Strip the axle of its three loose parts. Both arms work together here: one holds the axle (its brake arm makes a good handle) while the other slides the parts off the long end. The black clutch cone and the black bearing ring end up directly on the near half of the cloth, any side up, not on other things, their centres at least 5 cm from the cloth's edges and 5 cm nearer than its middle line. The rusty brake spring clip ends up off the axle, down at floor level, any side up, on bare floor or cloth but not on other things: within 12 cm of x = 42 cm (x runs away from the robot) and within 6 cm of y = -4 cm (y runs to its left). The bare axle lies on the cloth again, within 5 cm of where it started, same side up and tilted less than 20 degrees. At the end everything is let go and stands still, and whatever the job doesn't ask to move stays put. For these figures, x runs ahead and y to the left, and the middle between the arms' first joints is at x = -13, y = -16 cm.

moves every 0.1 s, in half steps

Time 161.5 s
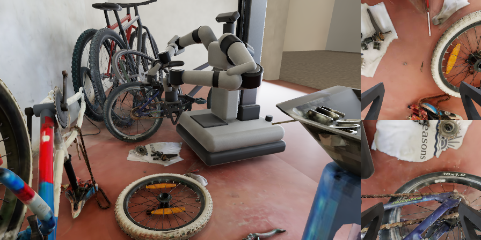C520 R459593593498600501406498467089e497519665 L490598513500600500533500406089e566540480

R495492483504502501490 L496524518499494497500
R488486468509504505490 L495550532500490496500
R486478452508502507494 L497566548502488494500
R491484467505500504500 L501542532502494494500e485500505
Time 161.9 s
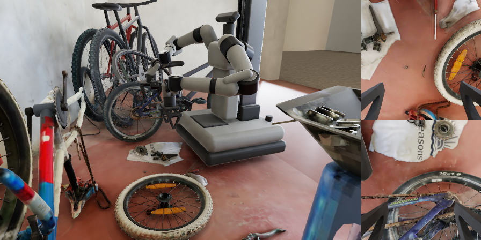C520 R457591587495600505405497468079e493519659 L489607519503600500539499408089e564546482

R489484471505502504490 L500538530500494494500e479488505
R488486470509506505490 L483538524496488499500
R485478454510504508494 L483554534499486497500
R492482465505500504500e482476455 L501540532502494494500
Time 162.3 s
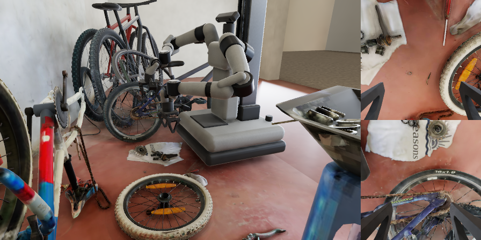C520 R455588581492599510405495470068e489517650 L487615525505600500545497411089e560548484

R491482467505502504489e487474455 L503544531500492494500e479500510
R486482467509504505489 L495550532500488496500e472500511
R488478453509502505494 L487554540499488497500
R495484468505502504500 L487530525500492500500
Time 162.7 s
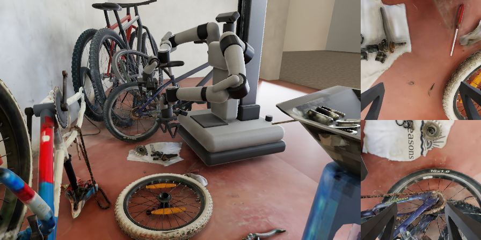C520 R453585574490598515404494471057e486513640 L485624531508600499552495415089e555551487

R491484471507504505490 L497540531501492496500
R490486469509504505490e494470440 L498554535500488494500e473516520
R486478452510502508494e497464427 L499566549501488492500e466520528
R493480466504502506500 L495534532501494496500
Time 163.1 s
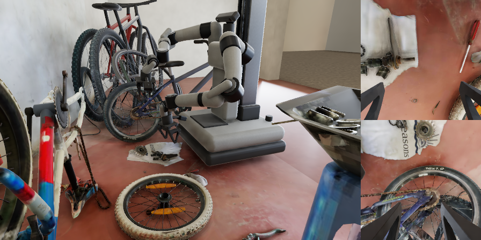C520 R451583568486597521404492473046e485509630 L486634538513599499557492418089e551556491

R495484468505502504490 L482528525500492500500
R490484469509504503490 L488548532499488497500
R492480457509504505494 L495558543502488494500e473528533
R495482466504502506500 L504542536504494495500e477510521
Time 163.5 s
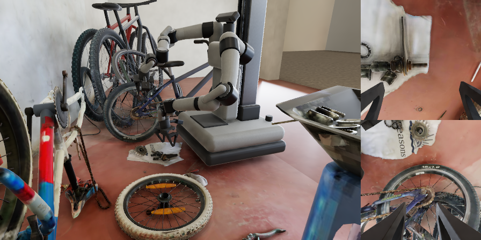C520 R449580562484595525404491474036e485506621 L485643544515599500562490422089e547561496

R499492487e510476472 L495528524501494498500
Re510478484 L484520515498492499500
R496496499 L492526521501494498500
R500496496 L499526521501494498500
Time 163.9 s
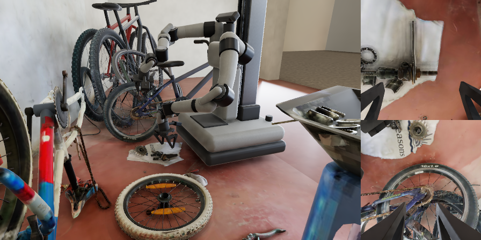C520 R449579561484595526404490475036e486503618 L483647548516599500565489425089e544563500

L501522515e487502512
L500518513501496498500e484494509
L499512508
L493508506
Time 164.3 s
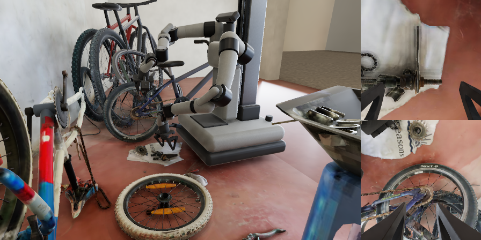C520 R449579561483595526404490475036e486503618 L483651550517598500567488427089e542564502

L497508509500498500500
Re505488493 L498510510501496498500
Re507488494 L500512506
L503510503
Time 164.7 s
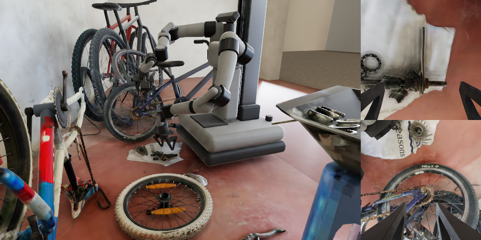C520 R449579561483595526404490476036e487502617 L482652551518598500568488428089e541564503

L504506501e496494500
Le496492499
hold
hold
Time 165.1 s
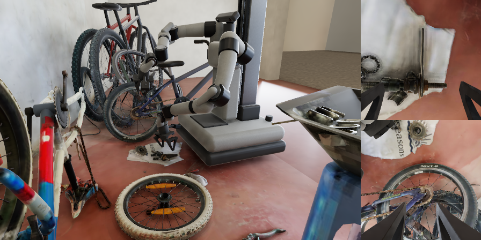C520 R449579561483595526404490475036e487502617 L482653551518598500568488428089e541564503

hold
hold
hold
L509520503500498500476
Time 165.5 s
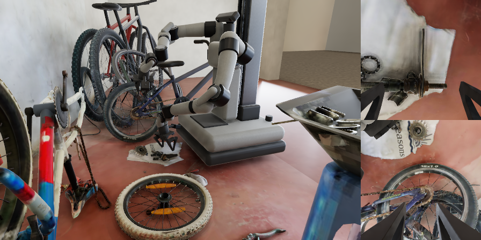C520 R449579561483595526404490475036e487501617 L482653551518598500568488428083e541564504

L518540509500498500476
L526550510500500500471
L528552510501500498485
L517544506501500498480
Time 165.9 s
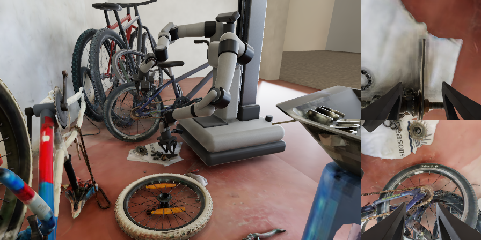C520 R449579561483595526404490475036e487501617 L486662552518598500569488429044e542567506

L513542505500500500489
L508528507500502500479
L509516505501502498485
L504504506503502499473
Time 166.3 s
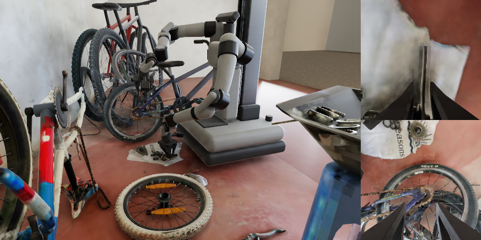C520 R449579561483595526404490475036e487501617 L487666553518598500570488429012e541570508

L503502503502502501481
L504502501500502500494
L504502500
L504502500
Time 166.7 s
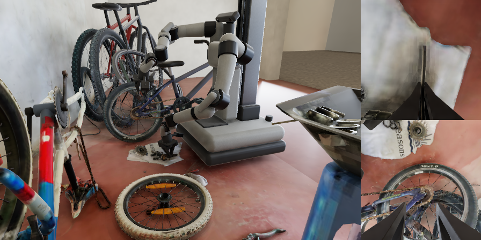C520 R449579561483595526404490475036e487501617 L486666553517598501570488429003e542570508

L504502500
L504480500
L502456501
L498446495501502503497
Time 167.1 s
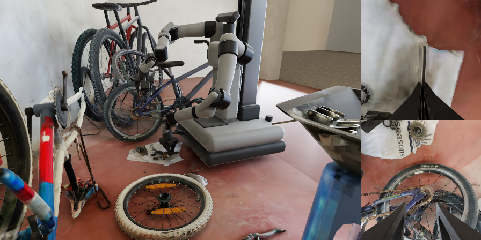C520 R449579561483595526404490475036e487501617 L488662555518598502568489428003e543568506

L487446483499502508497
L483456470495508519497
L485466471492516529497
L486472469492518533497
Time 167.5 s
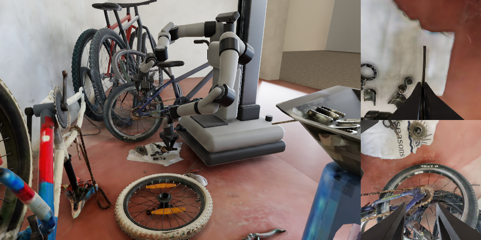C520 R449579561483595526404490475036e487501617 L486655551504600498563496422003e546563499

L481472465494516534497
L475470463493516536497
L475470463493518536497
L480470467494518534497
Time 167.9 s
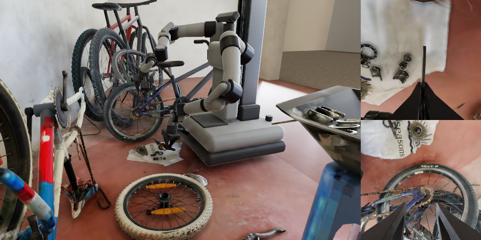C520 R449579561483595526404490475036e487501617 L483650545479598495551507414003e551557493

L480470467494516534497
L478468466493516536497
L478466468495518537497
L478466466496518535497
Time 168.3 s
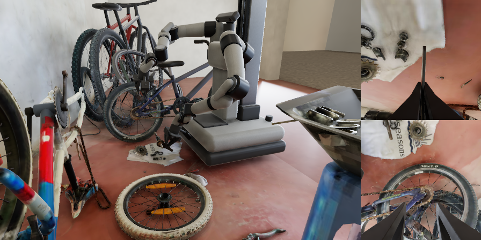C520 R449579561483595526404490475036e487501617 L480646540456590496536514408003e557552489

L480468467494518534497
L478466468493518536497
L479464471495518537497
L481464470496518535497
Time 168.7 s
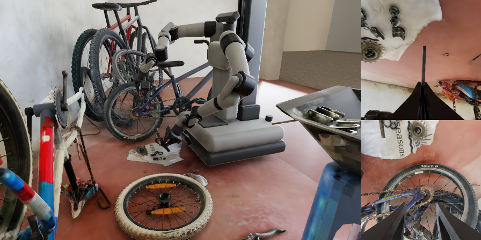C520 R449579561483595526404490475036e487501617 L477640535436577501519517403003e561548487

L481466470494516534497
L482470468494516534497e524496494
L484472469494518534497
L489476466494518534497
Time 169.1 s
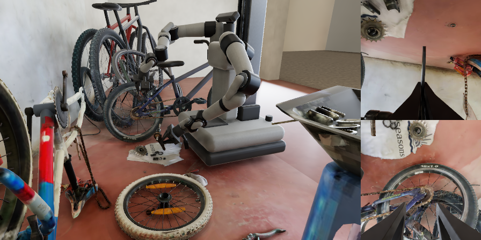C520 R449579561483595526404490475036e487501617 L474634530420559508502516401003e565547485

L486472467496518535497
L488480481499510521497
L493490491499502508497e494494500
L492490497e491492501
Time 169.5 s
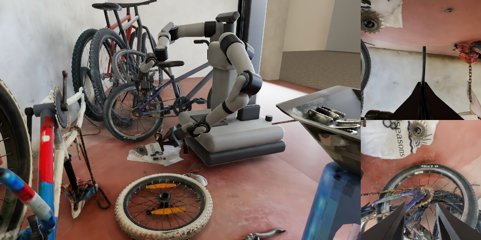C520 R449579561483595526404490475036e487501617 L474633526415551512494513401003e567547485

L490488498
L484484496
L485484499
L490490498
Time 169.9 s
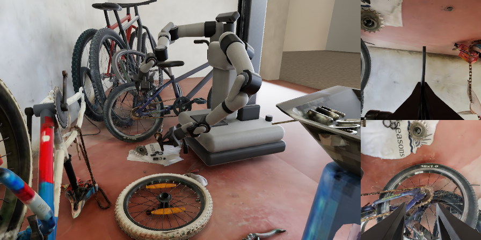C520 R449579561483595526404490475036e487501617 L474632526414550512494513401003e566547485

L494494498
hold
hold
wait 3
R502502501e501500498
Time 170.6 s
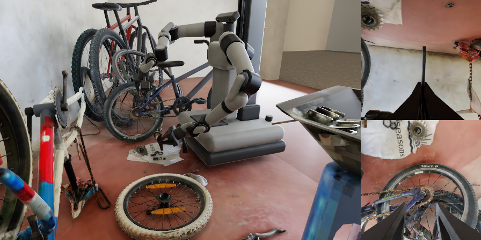C520 R449579561483595526404490475036e487501617 L473632526414549512494513401003e566547485

R504510500501500496500e500500496
R510518497502498494500e502502490
R517526494501498492500e501502485
R522534491501498492500e502502482
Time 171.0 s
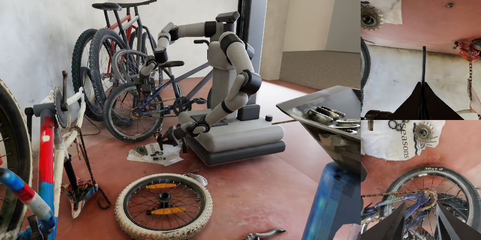C520 R451584560488595527403495475036e487502615 L473632526414549512494513401003e566547485

R526538488499498491500e502504477
R531542486500498489500e503504475
R533544485498500489500e504504472
R535546481497502490500e505506470
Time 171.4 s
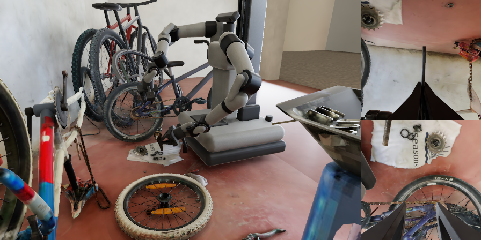C520 R458593558495596527403502475036e488503610 L473632526414549512494513401003e566547485

R536544477495502492500e505506468
R539544474493504491500e508506467
R539542474493506491500e509506465
R534538470491508495500e509506465
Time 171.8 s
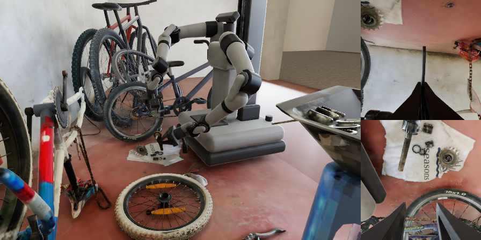C520 R465602554502598522403507479036e489504604 L473632526414549512494513401003e566547485

R533534467491512497500e511506464
R529530466490514498500e511506464
R524526464491514501500e512506466
R519522465490516503500e512506468
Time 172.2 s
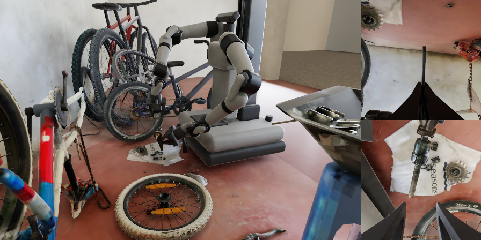C520 R471608547505599515401507489036e491505597 L473632526414549512494513401003e566547485

R518518464490516503500e513504471
R512514468492516504500e512504473
R505510468493516506500e511504476
R503508474493516506500e510504478
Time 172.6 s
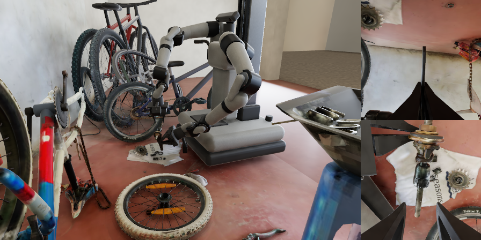C520 R473611541504600509400504501036e493506592 L473632526414549512494513401003e566547485

R505506476493514506500e509502482
R502504484496510505500e507502486
R499500485497508503500e506500489
R499500491e504500495
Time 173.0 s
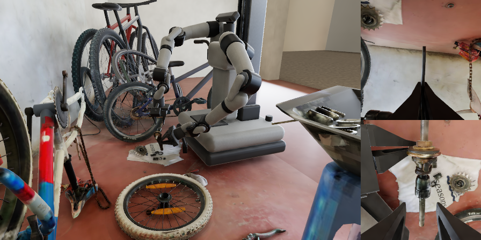C520 R473612538502600506400501508036e495506589 L473632526414549512494513401003e566547485

R498500495e501500498
R500500500
hold
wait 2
R501516498
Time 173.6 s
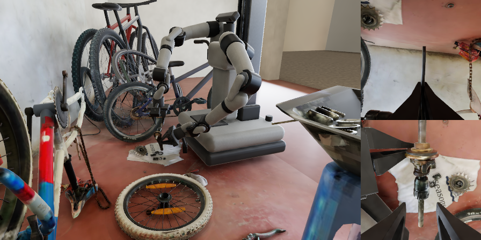C520 R473612538501600506400501508036e495507589 L473632526414549512494513401003e566547485

R501528498499502502500
R502532501
R504524501
R501518498
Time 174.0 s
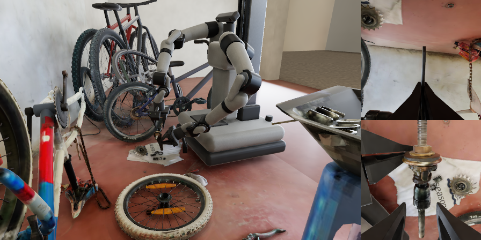C520 R473617538501600506400500509036e494510588 L473632526414549512494513401003e566547485

R498516499
R500516500
R500516500
R498514499
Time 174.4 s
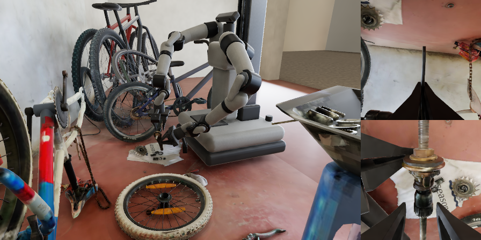C520 R474619538501600505401501510036e494512588 L473632526414549512494513401003e566547485

R498512499
R496512500
R496508500500500500475
R497504501500500500475
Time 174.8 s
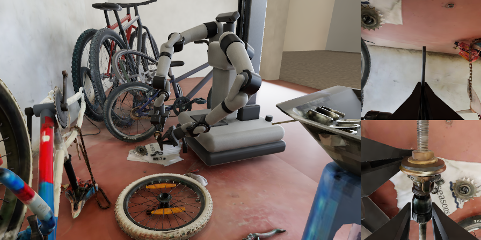C520 R473621538501600505401501510023e494513588 L473632526414549512494513401003e566547485

R498502499500500500487
R500502500500498500490
R500502500500498500490
R500500500500498500490
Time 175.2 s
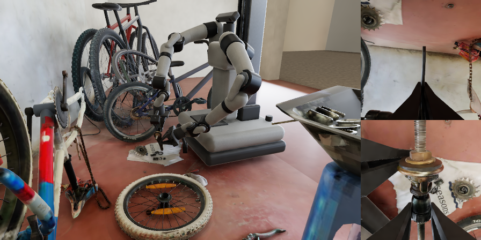C520 R473621538501600505401500510022e494513588 L473632526414549512494513401003e566547485

hold
hold
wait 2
R499500502 L499500491
R500500506 L498502482
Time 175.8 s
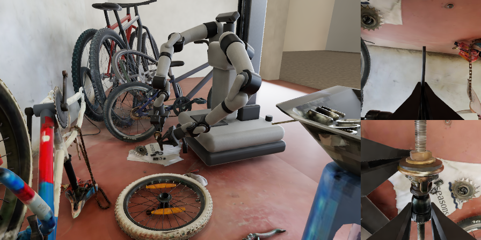C520 R473621537501600505400500510022e494513588 L473632526414549512494513401003e566546485

R501500513 L494500464
R501500522 L492502446
R504500525 L493502427e491480497
R503498527 L493502421e489480496
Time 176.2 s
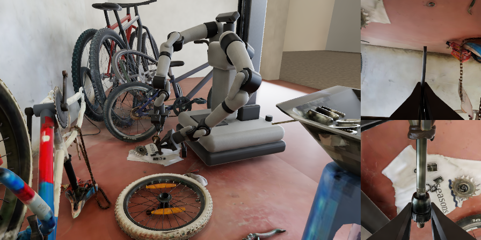C520 R473621541501600505400500508022e493512590 L472633514414549512494514401003e565545484

R502498518 L492498452
R498496518 L492498457
R503496520 L496504447
R501498520 L495502451
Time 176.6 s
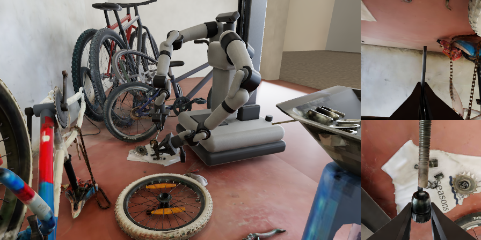C520 R473621544501600505400500508022e492511592 L470633503413548511494513401003e565543484

R504518536507510498490 L498506465
R509536544510516497490 L504508478
R513548556512516496490 L501508468
R510548561512518496490 L502508471
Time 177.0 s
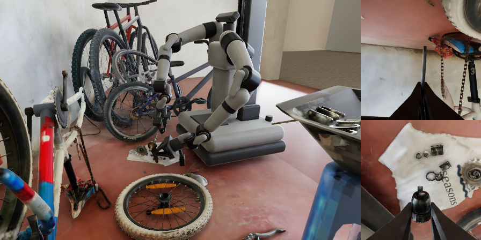C520 R476628552503599511401501516022e490515595 L469632496413548511494512401003e565543484

R508546558512518496490 L504510482
R509544557512518496490 L505512487
R512544555512518496490 L504510495
R511546557512518496490 L505510504
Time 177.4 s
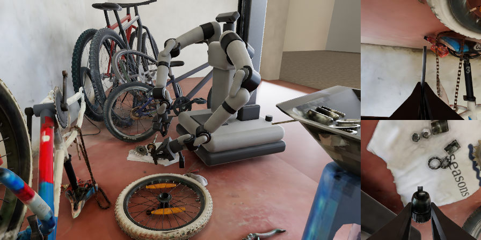C520 R477637563507598518404502527022e489522597 L469632492413548511494512401003e564543484

R511546557512518496490 L505510508
R512546560513518494490 L504510508e490498503
R513546558513518494490 L505510508e490498503
R513544558514516497490 L502504507
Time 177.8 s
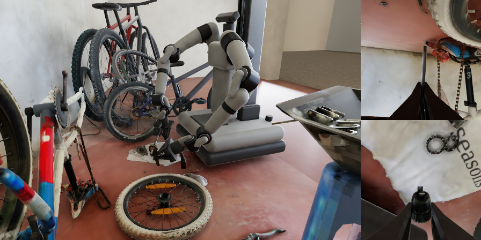C520 R479646574512596525407502537022e488530600 L471635493414550512494513401003e564543484

R513546558514518497490 L492492497
R513546556512518496490
R512542554512516496490
R510526538508510496490
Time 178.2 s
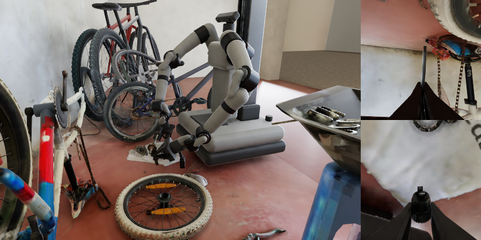C520 R481655584516594530411501546022e488538602 L470634493414549512494513401003e563543484

R507524522505508498490
R505528515503506497490
R505528515503504497490
R510524508503502497490
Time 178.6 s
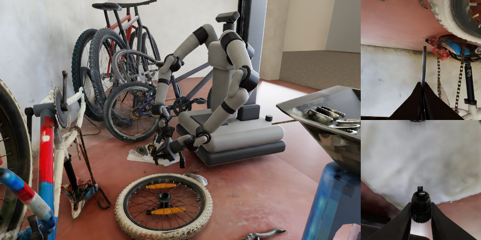C520 R482660587518593532413500549022e489542602 L470634493414549512494513401003e563543484

R507518505
R504512506
R503510503
R500512500
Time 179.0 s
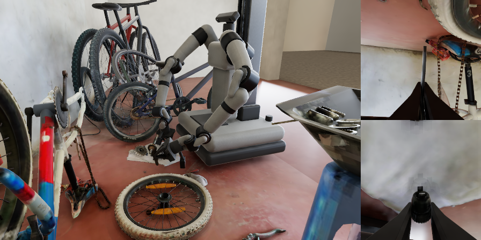C520 R482663588518593532413500550022e490545602 L470634493414549512494513401003e563543484

R500512500
R504512500
R502510501
R502508501
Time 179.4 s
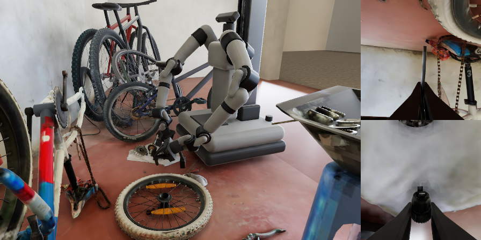C520 R482665588519593532413500550022e491547601 L470634493414549512494513401003e563543484

R502504501500502500515e500510506
R503500499500502500515e499506508
R500498504503502499511
R504500508
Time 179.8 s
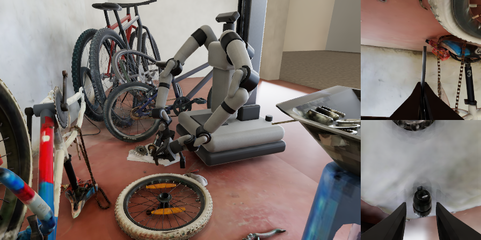C520 R482665588519593532413500550035e491548602 L470634493414549512494513401003e563543484

R503500503
hold
hold
hold
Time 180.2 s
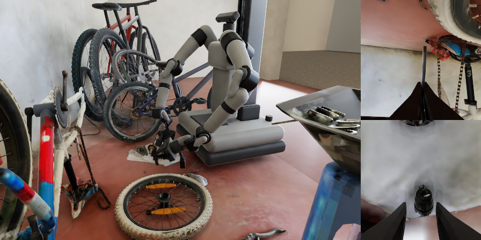C520 R483665588519593533413500550035e491547602 L470634493414549512494513401003e563543484

hold
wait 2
R497476497
R493454495
R489438479496498500500
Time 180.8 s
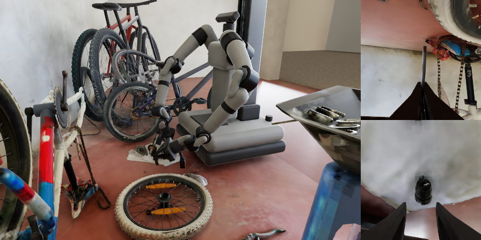C520 R482660587519593533413501549035e489544603 L470634493414549512494513401003e563543484

R485436465491496501500
R491456471491496501500
R492464465490496498500
R493462455488494498500
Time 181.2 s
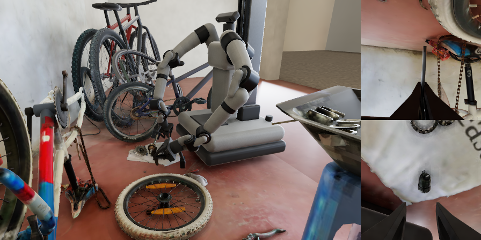C520 R480651581518594528412503547035e487536603 L470634493414549512494513401003e563543484

R490454439485492499500
R489450436485490499500
R491452437485490499500
R493452438485490499500
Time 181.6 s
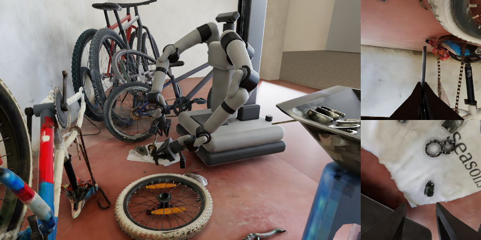C520 R477642569517597519410508542035e487528600 L470634493414549512494513401003e563543484

R492454440484488498500e508458479
R493454438484488498500e508458479
R492456442485488499500
R496460441484488498500 L503500531
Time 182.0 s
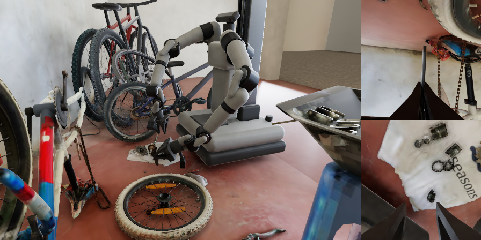C520 R474633558518598510407513534035e488521597 L470634494414549511494513401003e563543484

R497462439484488498500 L508498560
R497466445484490498500 L509498569
R498472446479488499500 L506496564
R498476446477484498500 L503492561
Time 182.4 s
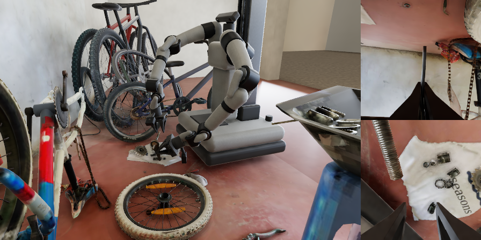C520 R473627547518598499405518525035e489517596 L472634506414549512494513401003e564543484

R500478453479486499500 L503490563
R497482461481488499500 L505494557
R502488467484490498500 L503496550
R501490473486492497500 L501494545e483494505
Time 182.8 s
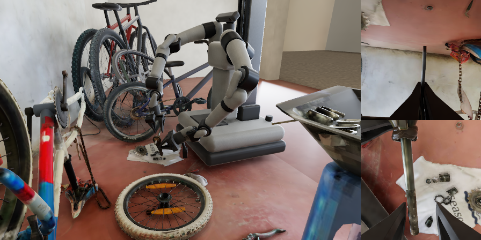C520 R472624539519597488403521515035e489515596 L473633517414549512494513401003e563543485

R504492478488492498500 L500494536e481494506
R504492482490494498500 L495494526
R503494486492496497500 L494494515
R504496489496496499500 L500498511
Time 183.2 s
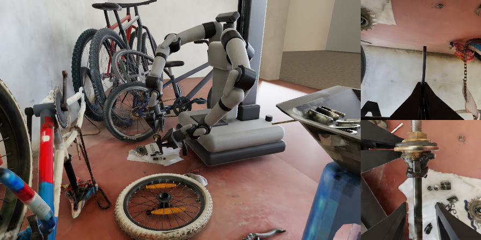C520 R473623536521596484403523511035e489515597 L473633521414549511494513401003e561542486

R502498488 L500498511
R503498486 L499498508
R502498484 L500498506e488492504
R502500484 L500498506e486490503
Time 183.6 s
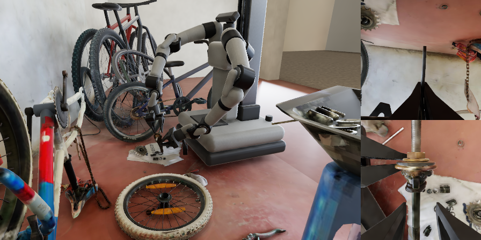C520 R472622534520596483403522510035e489515596 L474633524414549513493514401003e560542486

R503502486 L495496502
R504500489 L496498494
R505500493 L503502497
R503500497 L505504498
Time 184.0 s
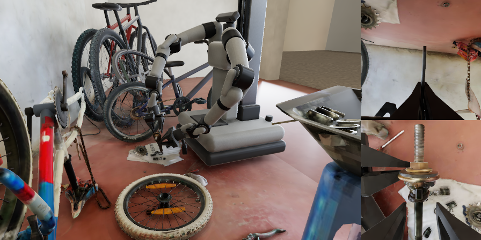C520 R472622532520596483403522510035e490515594 L473632523413549512493514401003e559542486

R505502498
R503500497
hold
hold
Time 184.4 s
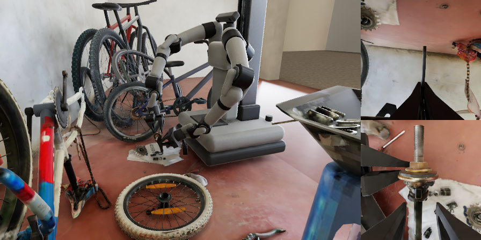C520 R473623532521596483403522510035e490516594 L473632523414549512494514401003e559541486

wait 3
R500502494500502500500
R500502489
R502502490498504499500
R503500491
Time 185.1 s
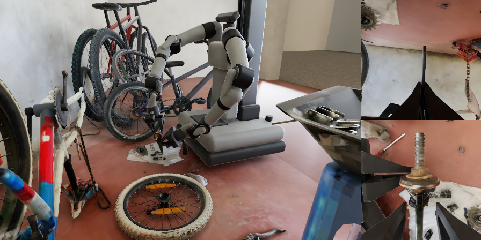C520 R473623530521596482403523510035e490516593 L473632523414549512494514401003e559541486

R501502492
R500502494
R502500494
R501500498500500500475
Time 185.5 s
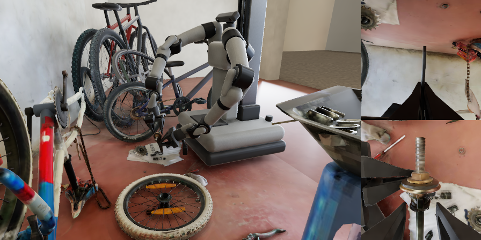C520 R473623529521596482403523511030e490517593 L473632523414549512494514401003e559541486

R501500498500500500475
R500500500500500500486
R500500500500502500492
R498500499500502500492
R500500500500500500492
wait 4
R499500502 L498500493
R501500503 L499500487
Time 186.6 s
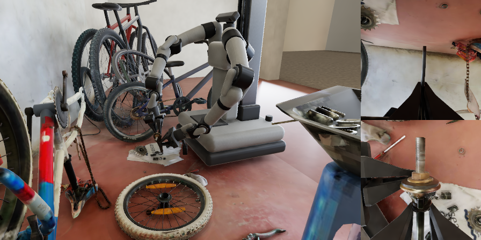C520 R473623529521596482403523511018e490517593 L473632523414549512494514401003e559541486

R502500507 L497502467
R500500511 L495502449
R500500517 L493502433
R504500518 L497506422
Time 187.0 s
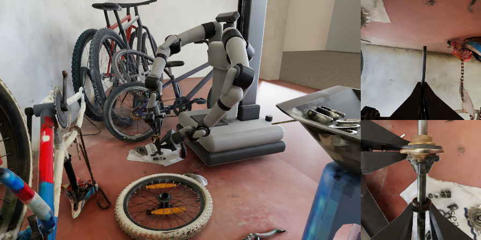C520 R472623531521596482403523511018e490516594 L471633514413548513493514401003e559541486

R503500520 L498506418
R503500520 L497506420
R504500518 L497508422
R503502520 L499510421
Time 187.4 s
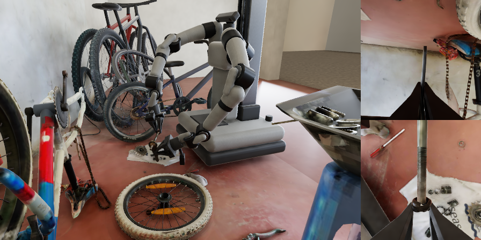C520 R473622534521596482403523511018e489515597 L469633499413548513493513401003e560541485

R493524506493508506490 L501510422
R482544491484514513490 L502512426
R488548491485514512490 L502512443
R490556492483516511490 L501512456
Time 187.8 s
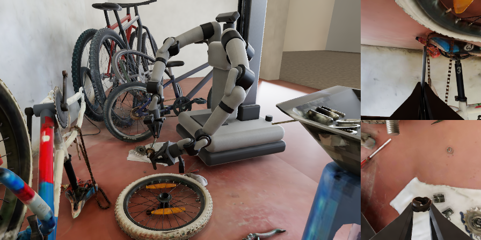C520 R469629532510595471403515517018e487520599 L469633483413548511494512401003e559542485

R485562484477520515490 L499510463
R491546495486514508490 L499508478
R491548497486514508490 L505508491
R469554485479518518490 L506508502
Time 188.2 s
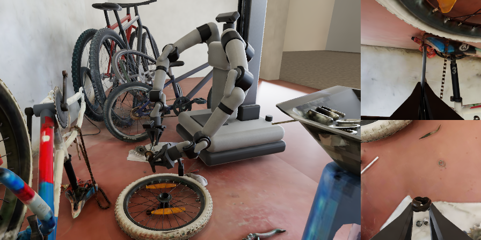C520 R466638528497591458404510527018e487530602 L468634479413548511494512401003e558544486

R485546494485514512490 L505506504
R493550495488512510490 L505506504
R475554482480516518490 L504504501
R486546491487512512490 Le512506496
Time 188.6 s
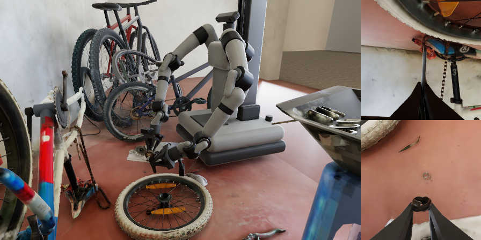C520 R461649527483585449407504537019e488542602 L468635479413549511494513401003e558544486

R498546489486512508490 Le512506496
R484544479482514515490 L504504501
R490544488485512512490 L507504492
R505540493492506505490 L501500496
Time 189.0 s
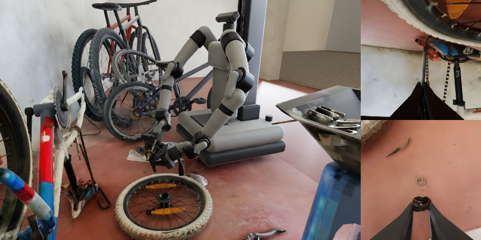C520 R459657525473578443411502545019e492552601 L469635481414549513493514401003e559545486

R500532489494502504490 L500498496
R497528490494502504490 L500498496
R503524491
R506520489496500500490
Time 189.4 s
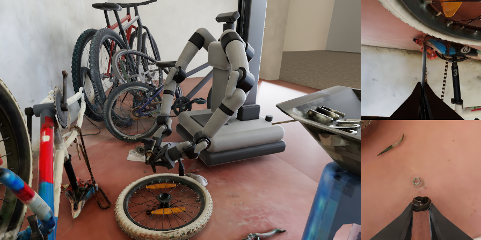C520 R457662525469576442412500547019e496557598 L469635480413549512494513401003e559545485

R504512489
R505510493
R505510493
R502510494
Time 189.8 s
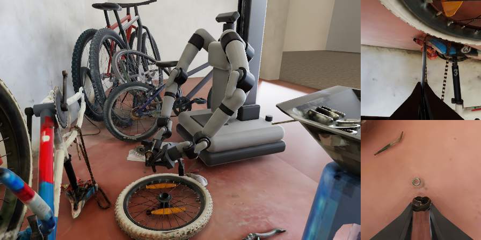C520 R457665524469575442412500548019e498560596 L468635480413549512494513401003e560545485

R504510495
R507508494 Le511506498
R504506495 Le512506496
R502502494499498502524 L504504501
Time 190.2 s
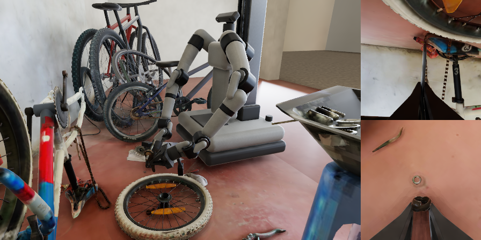C520 R458667524469575442412500548021e499561595 L468634480413548512493513401003e561546485

R502500494499498502524 L503504499
R502498494497498501518
R501500496 L494496498
R501500498e505498493
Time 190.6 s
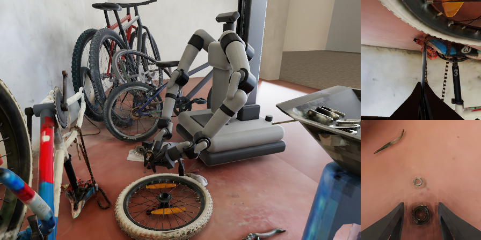C520 R458667524468575441412500547041e499561595 L468635480413549512494513401003e561546485

hold
R502496494
R500496494
R500500500
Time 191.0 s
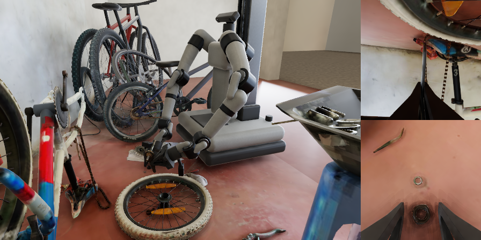C520 R458667524468574441412500548041e500561594 L468635480413549512494513401003e561546485

hold
hold
hold
hold
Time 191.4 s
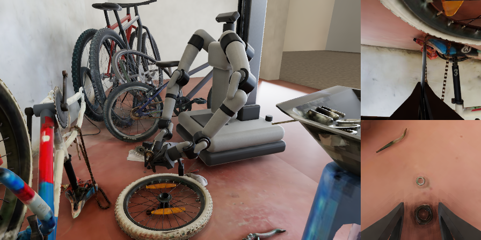C520 R459667523469574441412500547041e499560594 L468635480413549512494513401003e561546485

hold
R498474499508490495500
R497448497515480488500
R494426498515474488500
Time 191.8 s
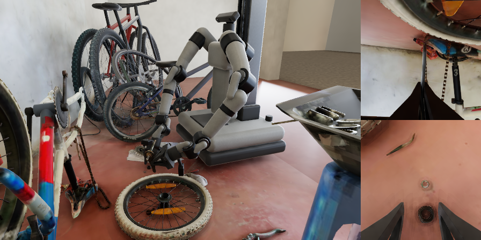C520 R459660522478579443408503538041e495554595 L468635480413549512494513401003e561546485

R499424508515476488500
R503448516514482492500
R510448514514484492500
R522442515515480488500
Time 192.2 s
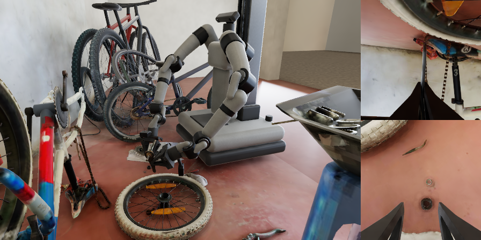C520 R461648524493585448404507525041e490540598 L468635480413549512494513401003e561546485

R521436512512480490500
R512432513514480490500
R520434516517476487500
R516448508512482491500
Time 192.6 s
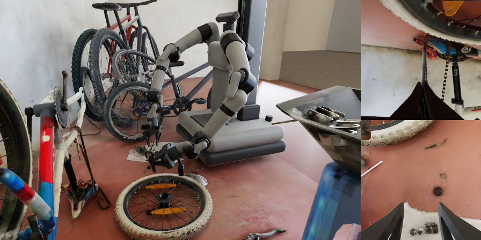C520 R465635525507590457401513511041e488527598 L468635480413549512494513401003e561546485

R521450501505492498500 L502498524
R535448502 L504496546
R537436499 L507498562
R513450499 L501492537e514496497
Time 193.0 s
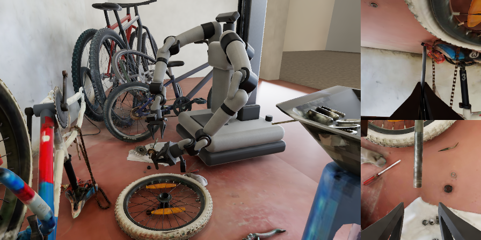C520 R472625524510590458401515508041e488518599 L470636489414550513493514401003e563545485

R501478496 L497486537e512494496
R498498495 L504492553
R500502494 L510500561
R502502490 L503492561
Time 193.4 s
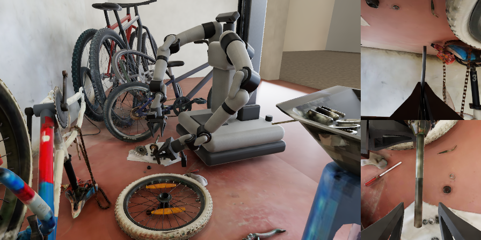C520 R472623523509590458401514508041e488516599 L471635500414550512494514401003e564544484

R499502491 L497484550
R501502492 L499486555
R502500494 L499492532
L497492525
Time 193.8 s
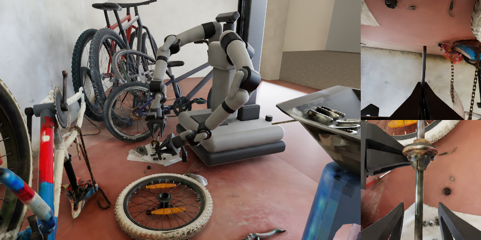C520 R472623522509590458401514509041e489516598 L472634508414550512494514401003e565544484

L495490526
L496488533
R501502498 L499492527e486492503
L496492522e484490503
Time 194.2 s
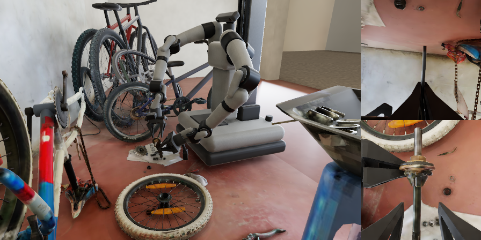C520 R472623522509590458401514509041e489517598 L474634513414550512494513401003e564543485

L489490517
L488488509
R498500499 L494492511
L496494516
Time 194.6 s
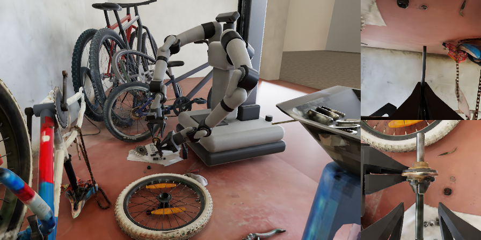C520 R472624522509590458401514509041e489517598 L473634514414550511495513401003e563542485

L495494519
L492492516
L494492511e489494502
L495492507e489494502
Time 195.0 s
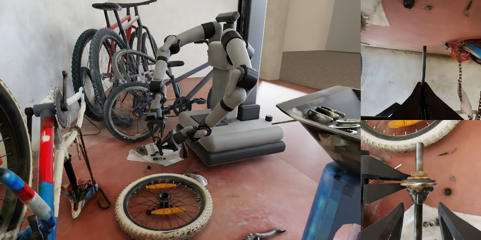C520 R472624522509590458401514509041e489517598 L473633517414550512494513401003e562542485

L492492505
L491494497
L492496499
L494496500
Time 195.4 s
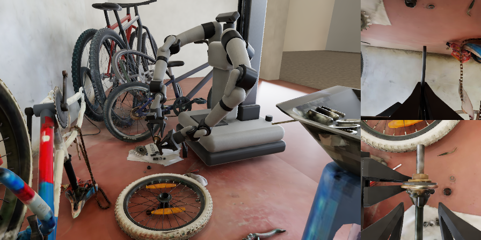C520 R472624522509590458401514509041e489517598 L473633517414549512494513401003e562542485

L497496501
hold
hold
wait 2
R500500494
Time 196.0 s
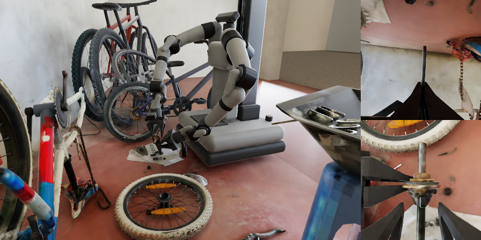C520 R472624522509590458401514509041e489517597 L472632516413549512494513401003e561542485

R498500489500504500500
R499498487
R502500488
R500500487
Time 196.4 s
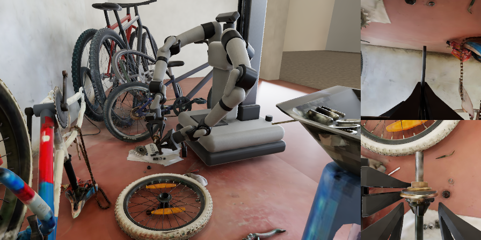C520 R471623519508591458401513510041e489518596 L472632517414549512494514401003e561542485

R502500490
R503500492
R503502499501500498481
R503500499501500498481
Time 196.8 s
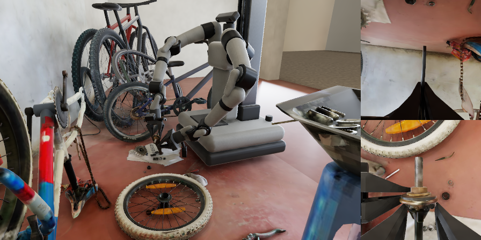C520 R471624518508591459401513511031e489518595 L472632517413549512494514401003e561542485

R502500501500500500490
R500498500498502499492
R502500501498500499492
R499500502500500500492
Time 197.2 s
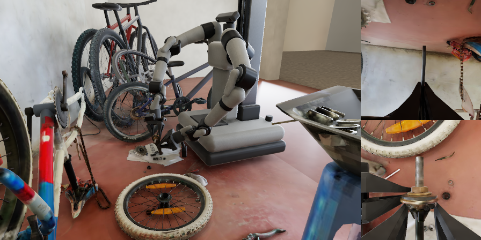C520 R471624518508591459402514511031e489518595 L472632517413549512494514401003e561542485

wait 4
L498502493
R501500503 L499502487
R502500505 L498504470
R502500507 L495500456
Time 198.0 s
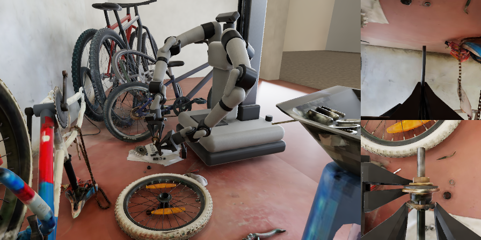C520 R471624519508591458402514511031e489518596 L472633513413549513493514401003e561542485

R498498510 L494502436
R499498515 L496506428
R498500516 L499510421
R498500516 L501510422
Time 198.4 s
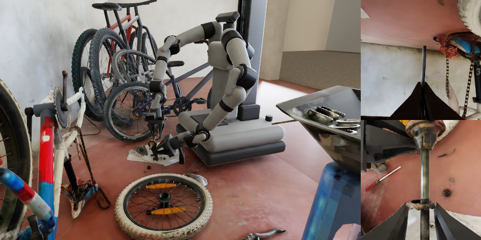C520 R472623521509590458402514511031e489517597 L469632499413547512493513401003e561542485

R500500511 L502510454
R499500508 L502510454
R500500511 L501510445
R498500510 L501510451
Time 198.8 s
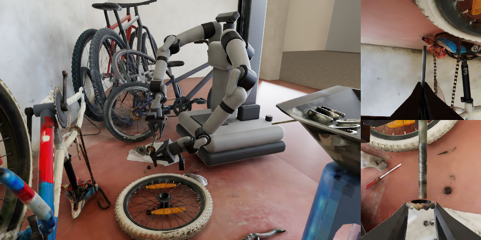C520 R472623523509591458402514511031e488517598 L469633487413548511494512401003e561543485

R502514530511500500490 L502508477
R509530552520498499490 L501508498
R512536560522496498490 L499506491
R513536556520496497490 L502506488
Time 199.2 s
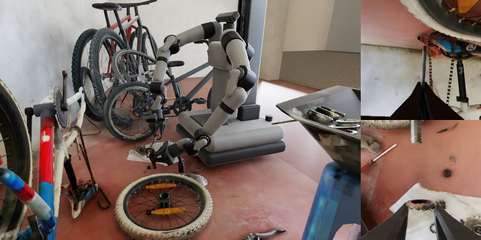C520 R472629532509595469402513511030e488517599 L468633484413548511494512401003e560543485

R515538559522496498490 L503506492
R518540556522496498490 L501508496
R518538556520494497490 L501508498
R512538555522494498490 L502506501
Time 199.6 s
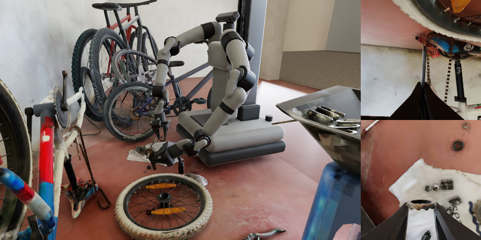C520 R476636544513598484402514511030e488520598 L468633483413548511494512401003e560543485

R508536558522496499490 L503506503
R510536555522496499490e495530509 L503506503
R513538558522494498490e494536511 L503506503
R511538557520496499490 L503506503
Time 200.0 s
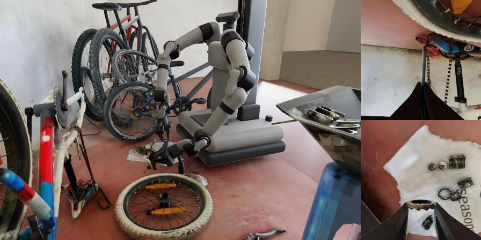C520 R480643555515599499402515509030e488525599 L469634483413548511494512401003e560544485

R504538563522498499490 L501504503
R504538565523496500490
R507536556522494499490 Le510504497
R513536552522494498490e500544504 Le510504497
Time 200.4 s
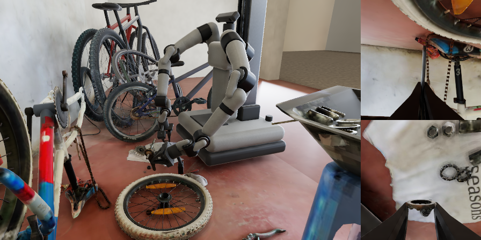C520 R481651568515598515401514509030e488530599 L468634483413548512494513401003e560544485

R513536552522496498490e502548507 L505502504
R513536552518498498490 L508502496
R504524540513498499490 L502500494
R499524521508498501490 L498496495
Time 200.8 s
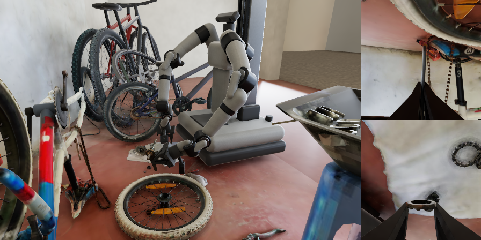C520 R483657576516595526401514509030e489537600 L469635483414549512494514401003e561545485

R500526511506498500490
R504528512506498500490e504534506
R504524512e503530510
R503520510
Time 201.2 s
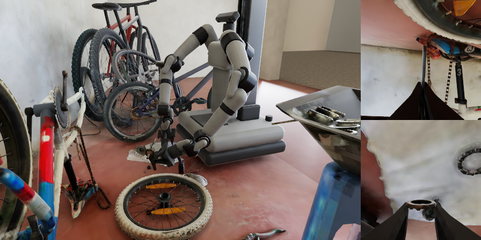C520 R484661577517595528401515509030e489542600 L468634483413548512494513401003e561545485

R494512515504500501490
R492510510
R494512504
R497514501
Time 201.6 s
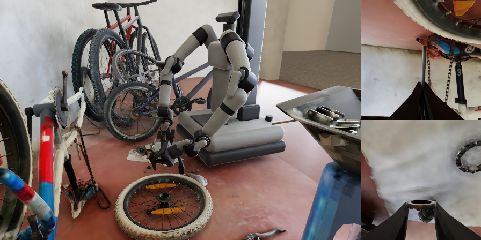C520 R483664579516594529401514510030e490544600 L468634483413549512494513401003e561545485

R501514498
R498510499
R498508499e500512504
R498504499500498500514e500510506 Le510504497
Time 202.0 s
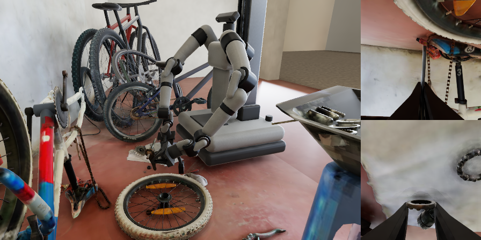C520 R483665578515594529401514508031e491546600 L468634483413548512494513401003e561545485

R501502503501500498512 Le510504497
R499502508503500499509 L504504501
R500502504 L504504501
hold
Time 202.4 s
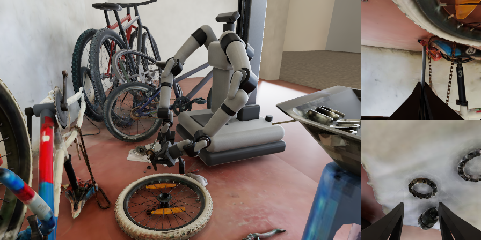C520 R483666579516594529401514509041e491547600 L469635484414549513493514401003e562545485

L497498497
L497496497
hold
hold
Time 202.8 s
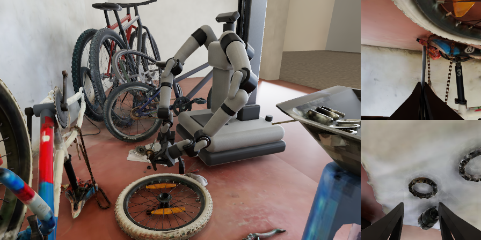C520 R483666579516594530401514509041e490546600 L469634483413549512494513401003e562545485

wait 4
R497474497 L507510528503492486497
R495450496 L514520554504484472497
R482432491497500503500 L515518569507484469497
R467430492495502507500 L507508556505484474497
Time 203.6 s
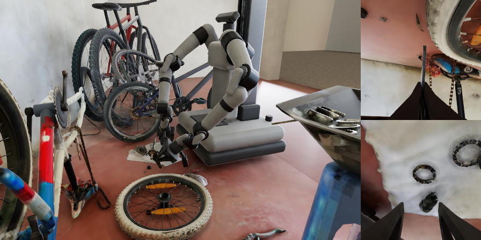C520 R482657577516594529401514508041e488540602 L472639494423564506506517402003e563541484

R471444498496502505500 L501500532502486482497
R469446497496502505500 L505506532502488484497
R469440493493502506500 L510512538503488480497
R462432488493502508500 L510514548506490479497
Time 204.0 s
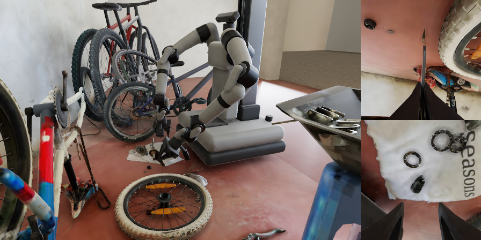C520 R476645576512596526401511508041e486530605 L475641500433575499519516403003e562539484

R470456493496502505500 L501504532504494489497
R475458493494502504500 L497502537504494489497
R476448491492502504500 L504508542502490482497
R464430489492502505500 L505510555505490481497
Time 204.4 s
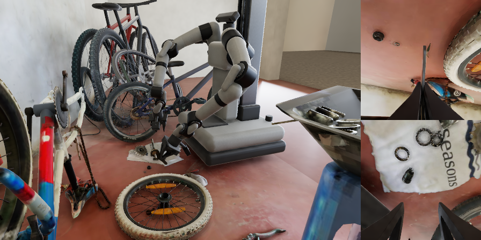C520 R469636575508597523401507508041e485522607 L476643506443582496528515405003e560539484

R474454490494502504500 L499504542506496489497
R480458491495502502500 L501506537505494487497
R478448490493500502500 L506512541503490480497
R464430487491502507500 L505510557505490481497
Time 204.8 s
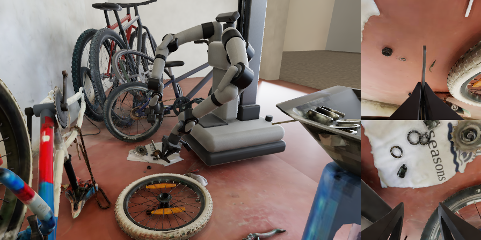C520 R464626574506598520400504508041e486514609 L479646513454589494536513408003e558541485

R472452490493502506500 L494502545505494491497
R477458492494500504500 L497504537504494489497
R478450490493500502500 L506510541505488481497
R462432486491500507500 L507514556506488479497
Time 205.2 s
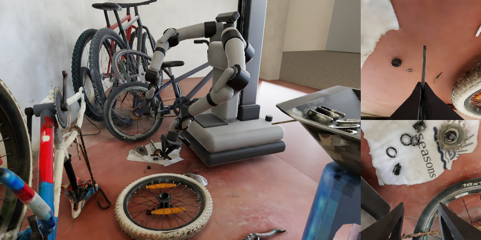C520 R458616572503599516400502509041e487507610 L479648520464593493544510411003e554543487

R469452491493500506500 L500508540504494489497
R493482495 L507512550506492483497
R505500498 L516520561507484470497
R505502498 L515522582508482467497
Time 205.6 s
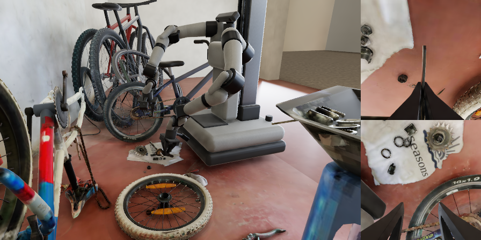C520 R455612572501599515400500509041e488503611 L482650529480598493554505416003e550548490

R505502498 L514522588510484467497e469552533
R505502498 L516524583508482467497e472554536
R504500500 L520526580508482467497
L520526580510482467497
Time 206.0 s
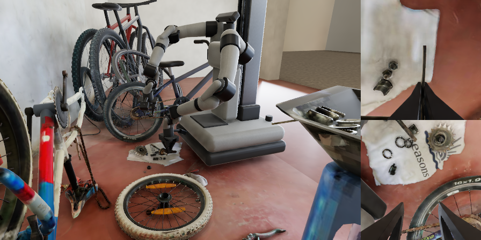C520 R456612571501599514400500509041e488504611 L485655544505600497564495424003e544557497

L511520568508482471497
L504514546505488481497
L502522529503494491497
L502530518
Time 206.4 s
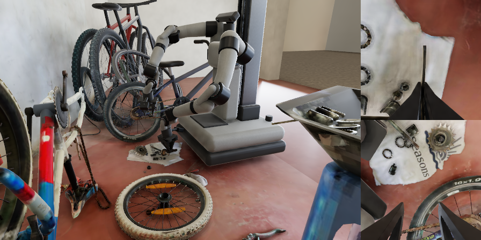C520 R456612571501599514400500509041e488503611 L487659551517599500569488428003e540562503

L504530512
L501524515
L496516516
L497514514
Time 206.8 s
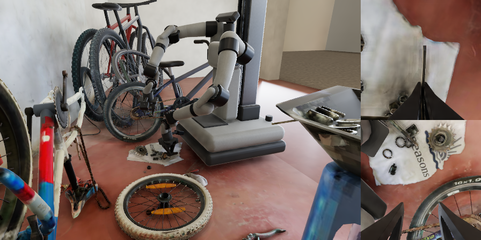C520 R456612571501599514400500509041e488503611 L487663552518598500569487429003e540565505

L498512512
L498514510
L497514508
L497510509
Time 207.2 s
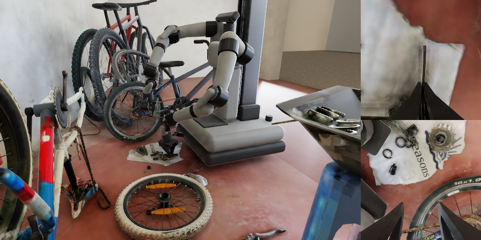C520 R456612571501599514400500509041e488503611 L487665552518598500569488429003e540566506

L498508510
L497504509502500501515
L497502508502500501515
L500502506500500500513
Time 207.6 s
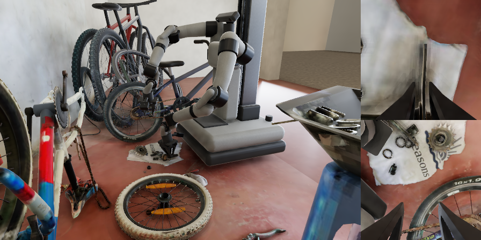C520 R456612571501599514400500509041e488503611 L487666552517598500569488429016e539566507

L502502505
L500502506
L500502504
hold
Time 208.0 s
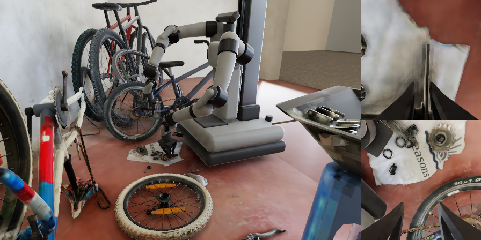C520 R456612571501599514400500509041e488503611 L487666553517598501569488429017e539566507

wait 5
L496476499
L490450498
L489430494502500501509
L493426474499498502509
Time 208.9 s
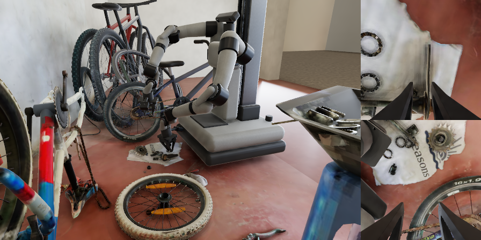C520 R456612571501599514400500509041e488503611 L486657555517599502569490428023e540562503

L507422458498498499527
L518418451498500499523
L521418448496500500534
L522416446496498500523
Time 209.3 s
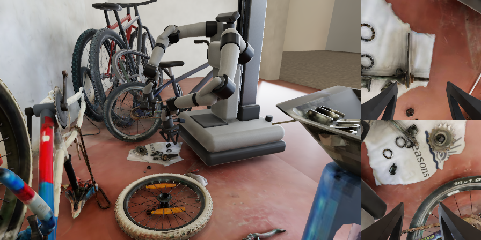C520 R456612571501599514400500509041e488503611 L489641548517599502569490428063e544553495

L513448464498498499512
L503482480
L503500492
L503500497
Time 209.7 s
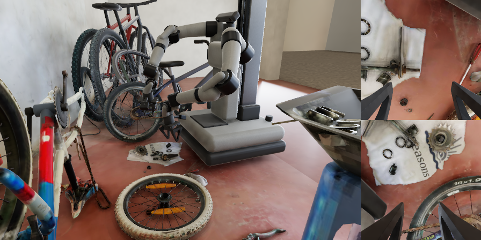C520 R456612571501599514400500509041e488503611 L490636544516599501569489428069e546548491

L503498497
hold
hold
hold
hold
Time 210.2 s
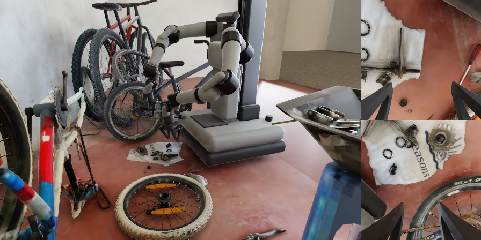C520 R456612571501599514400500509041e488503611 L490636544517599501569489429069e546548491

hold
hold
hold
hold
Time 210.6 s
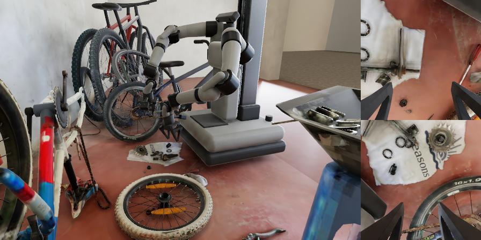C520 R456612571501599514400500509041e488503611 L490636544517599501569489429069e546548491

hold
hold
hold
hold
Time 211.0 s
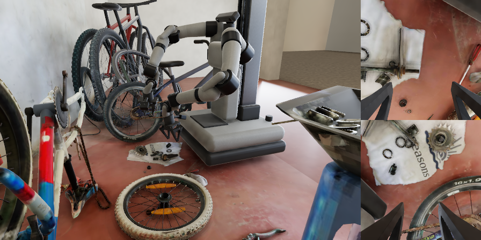C520 R456612571501599514400500509041e488503611 L490636544517599501569489429069e546548491

done
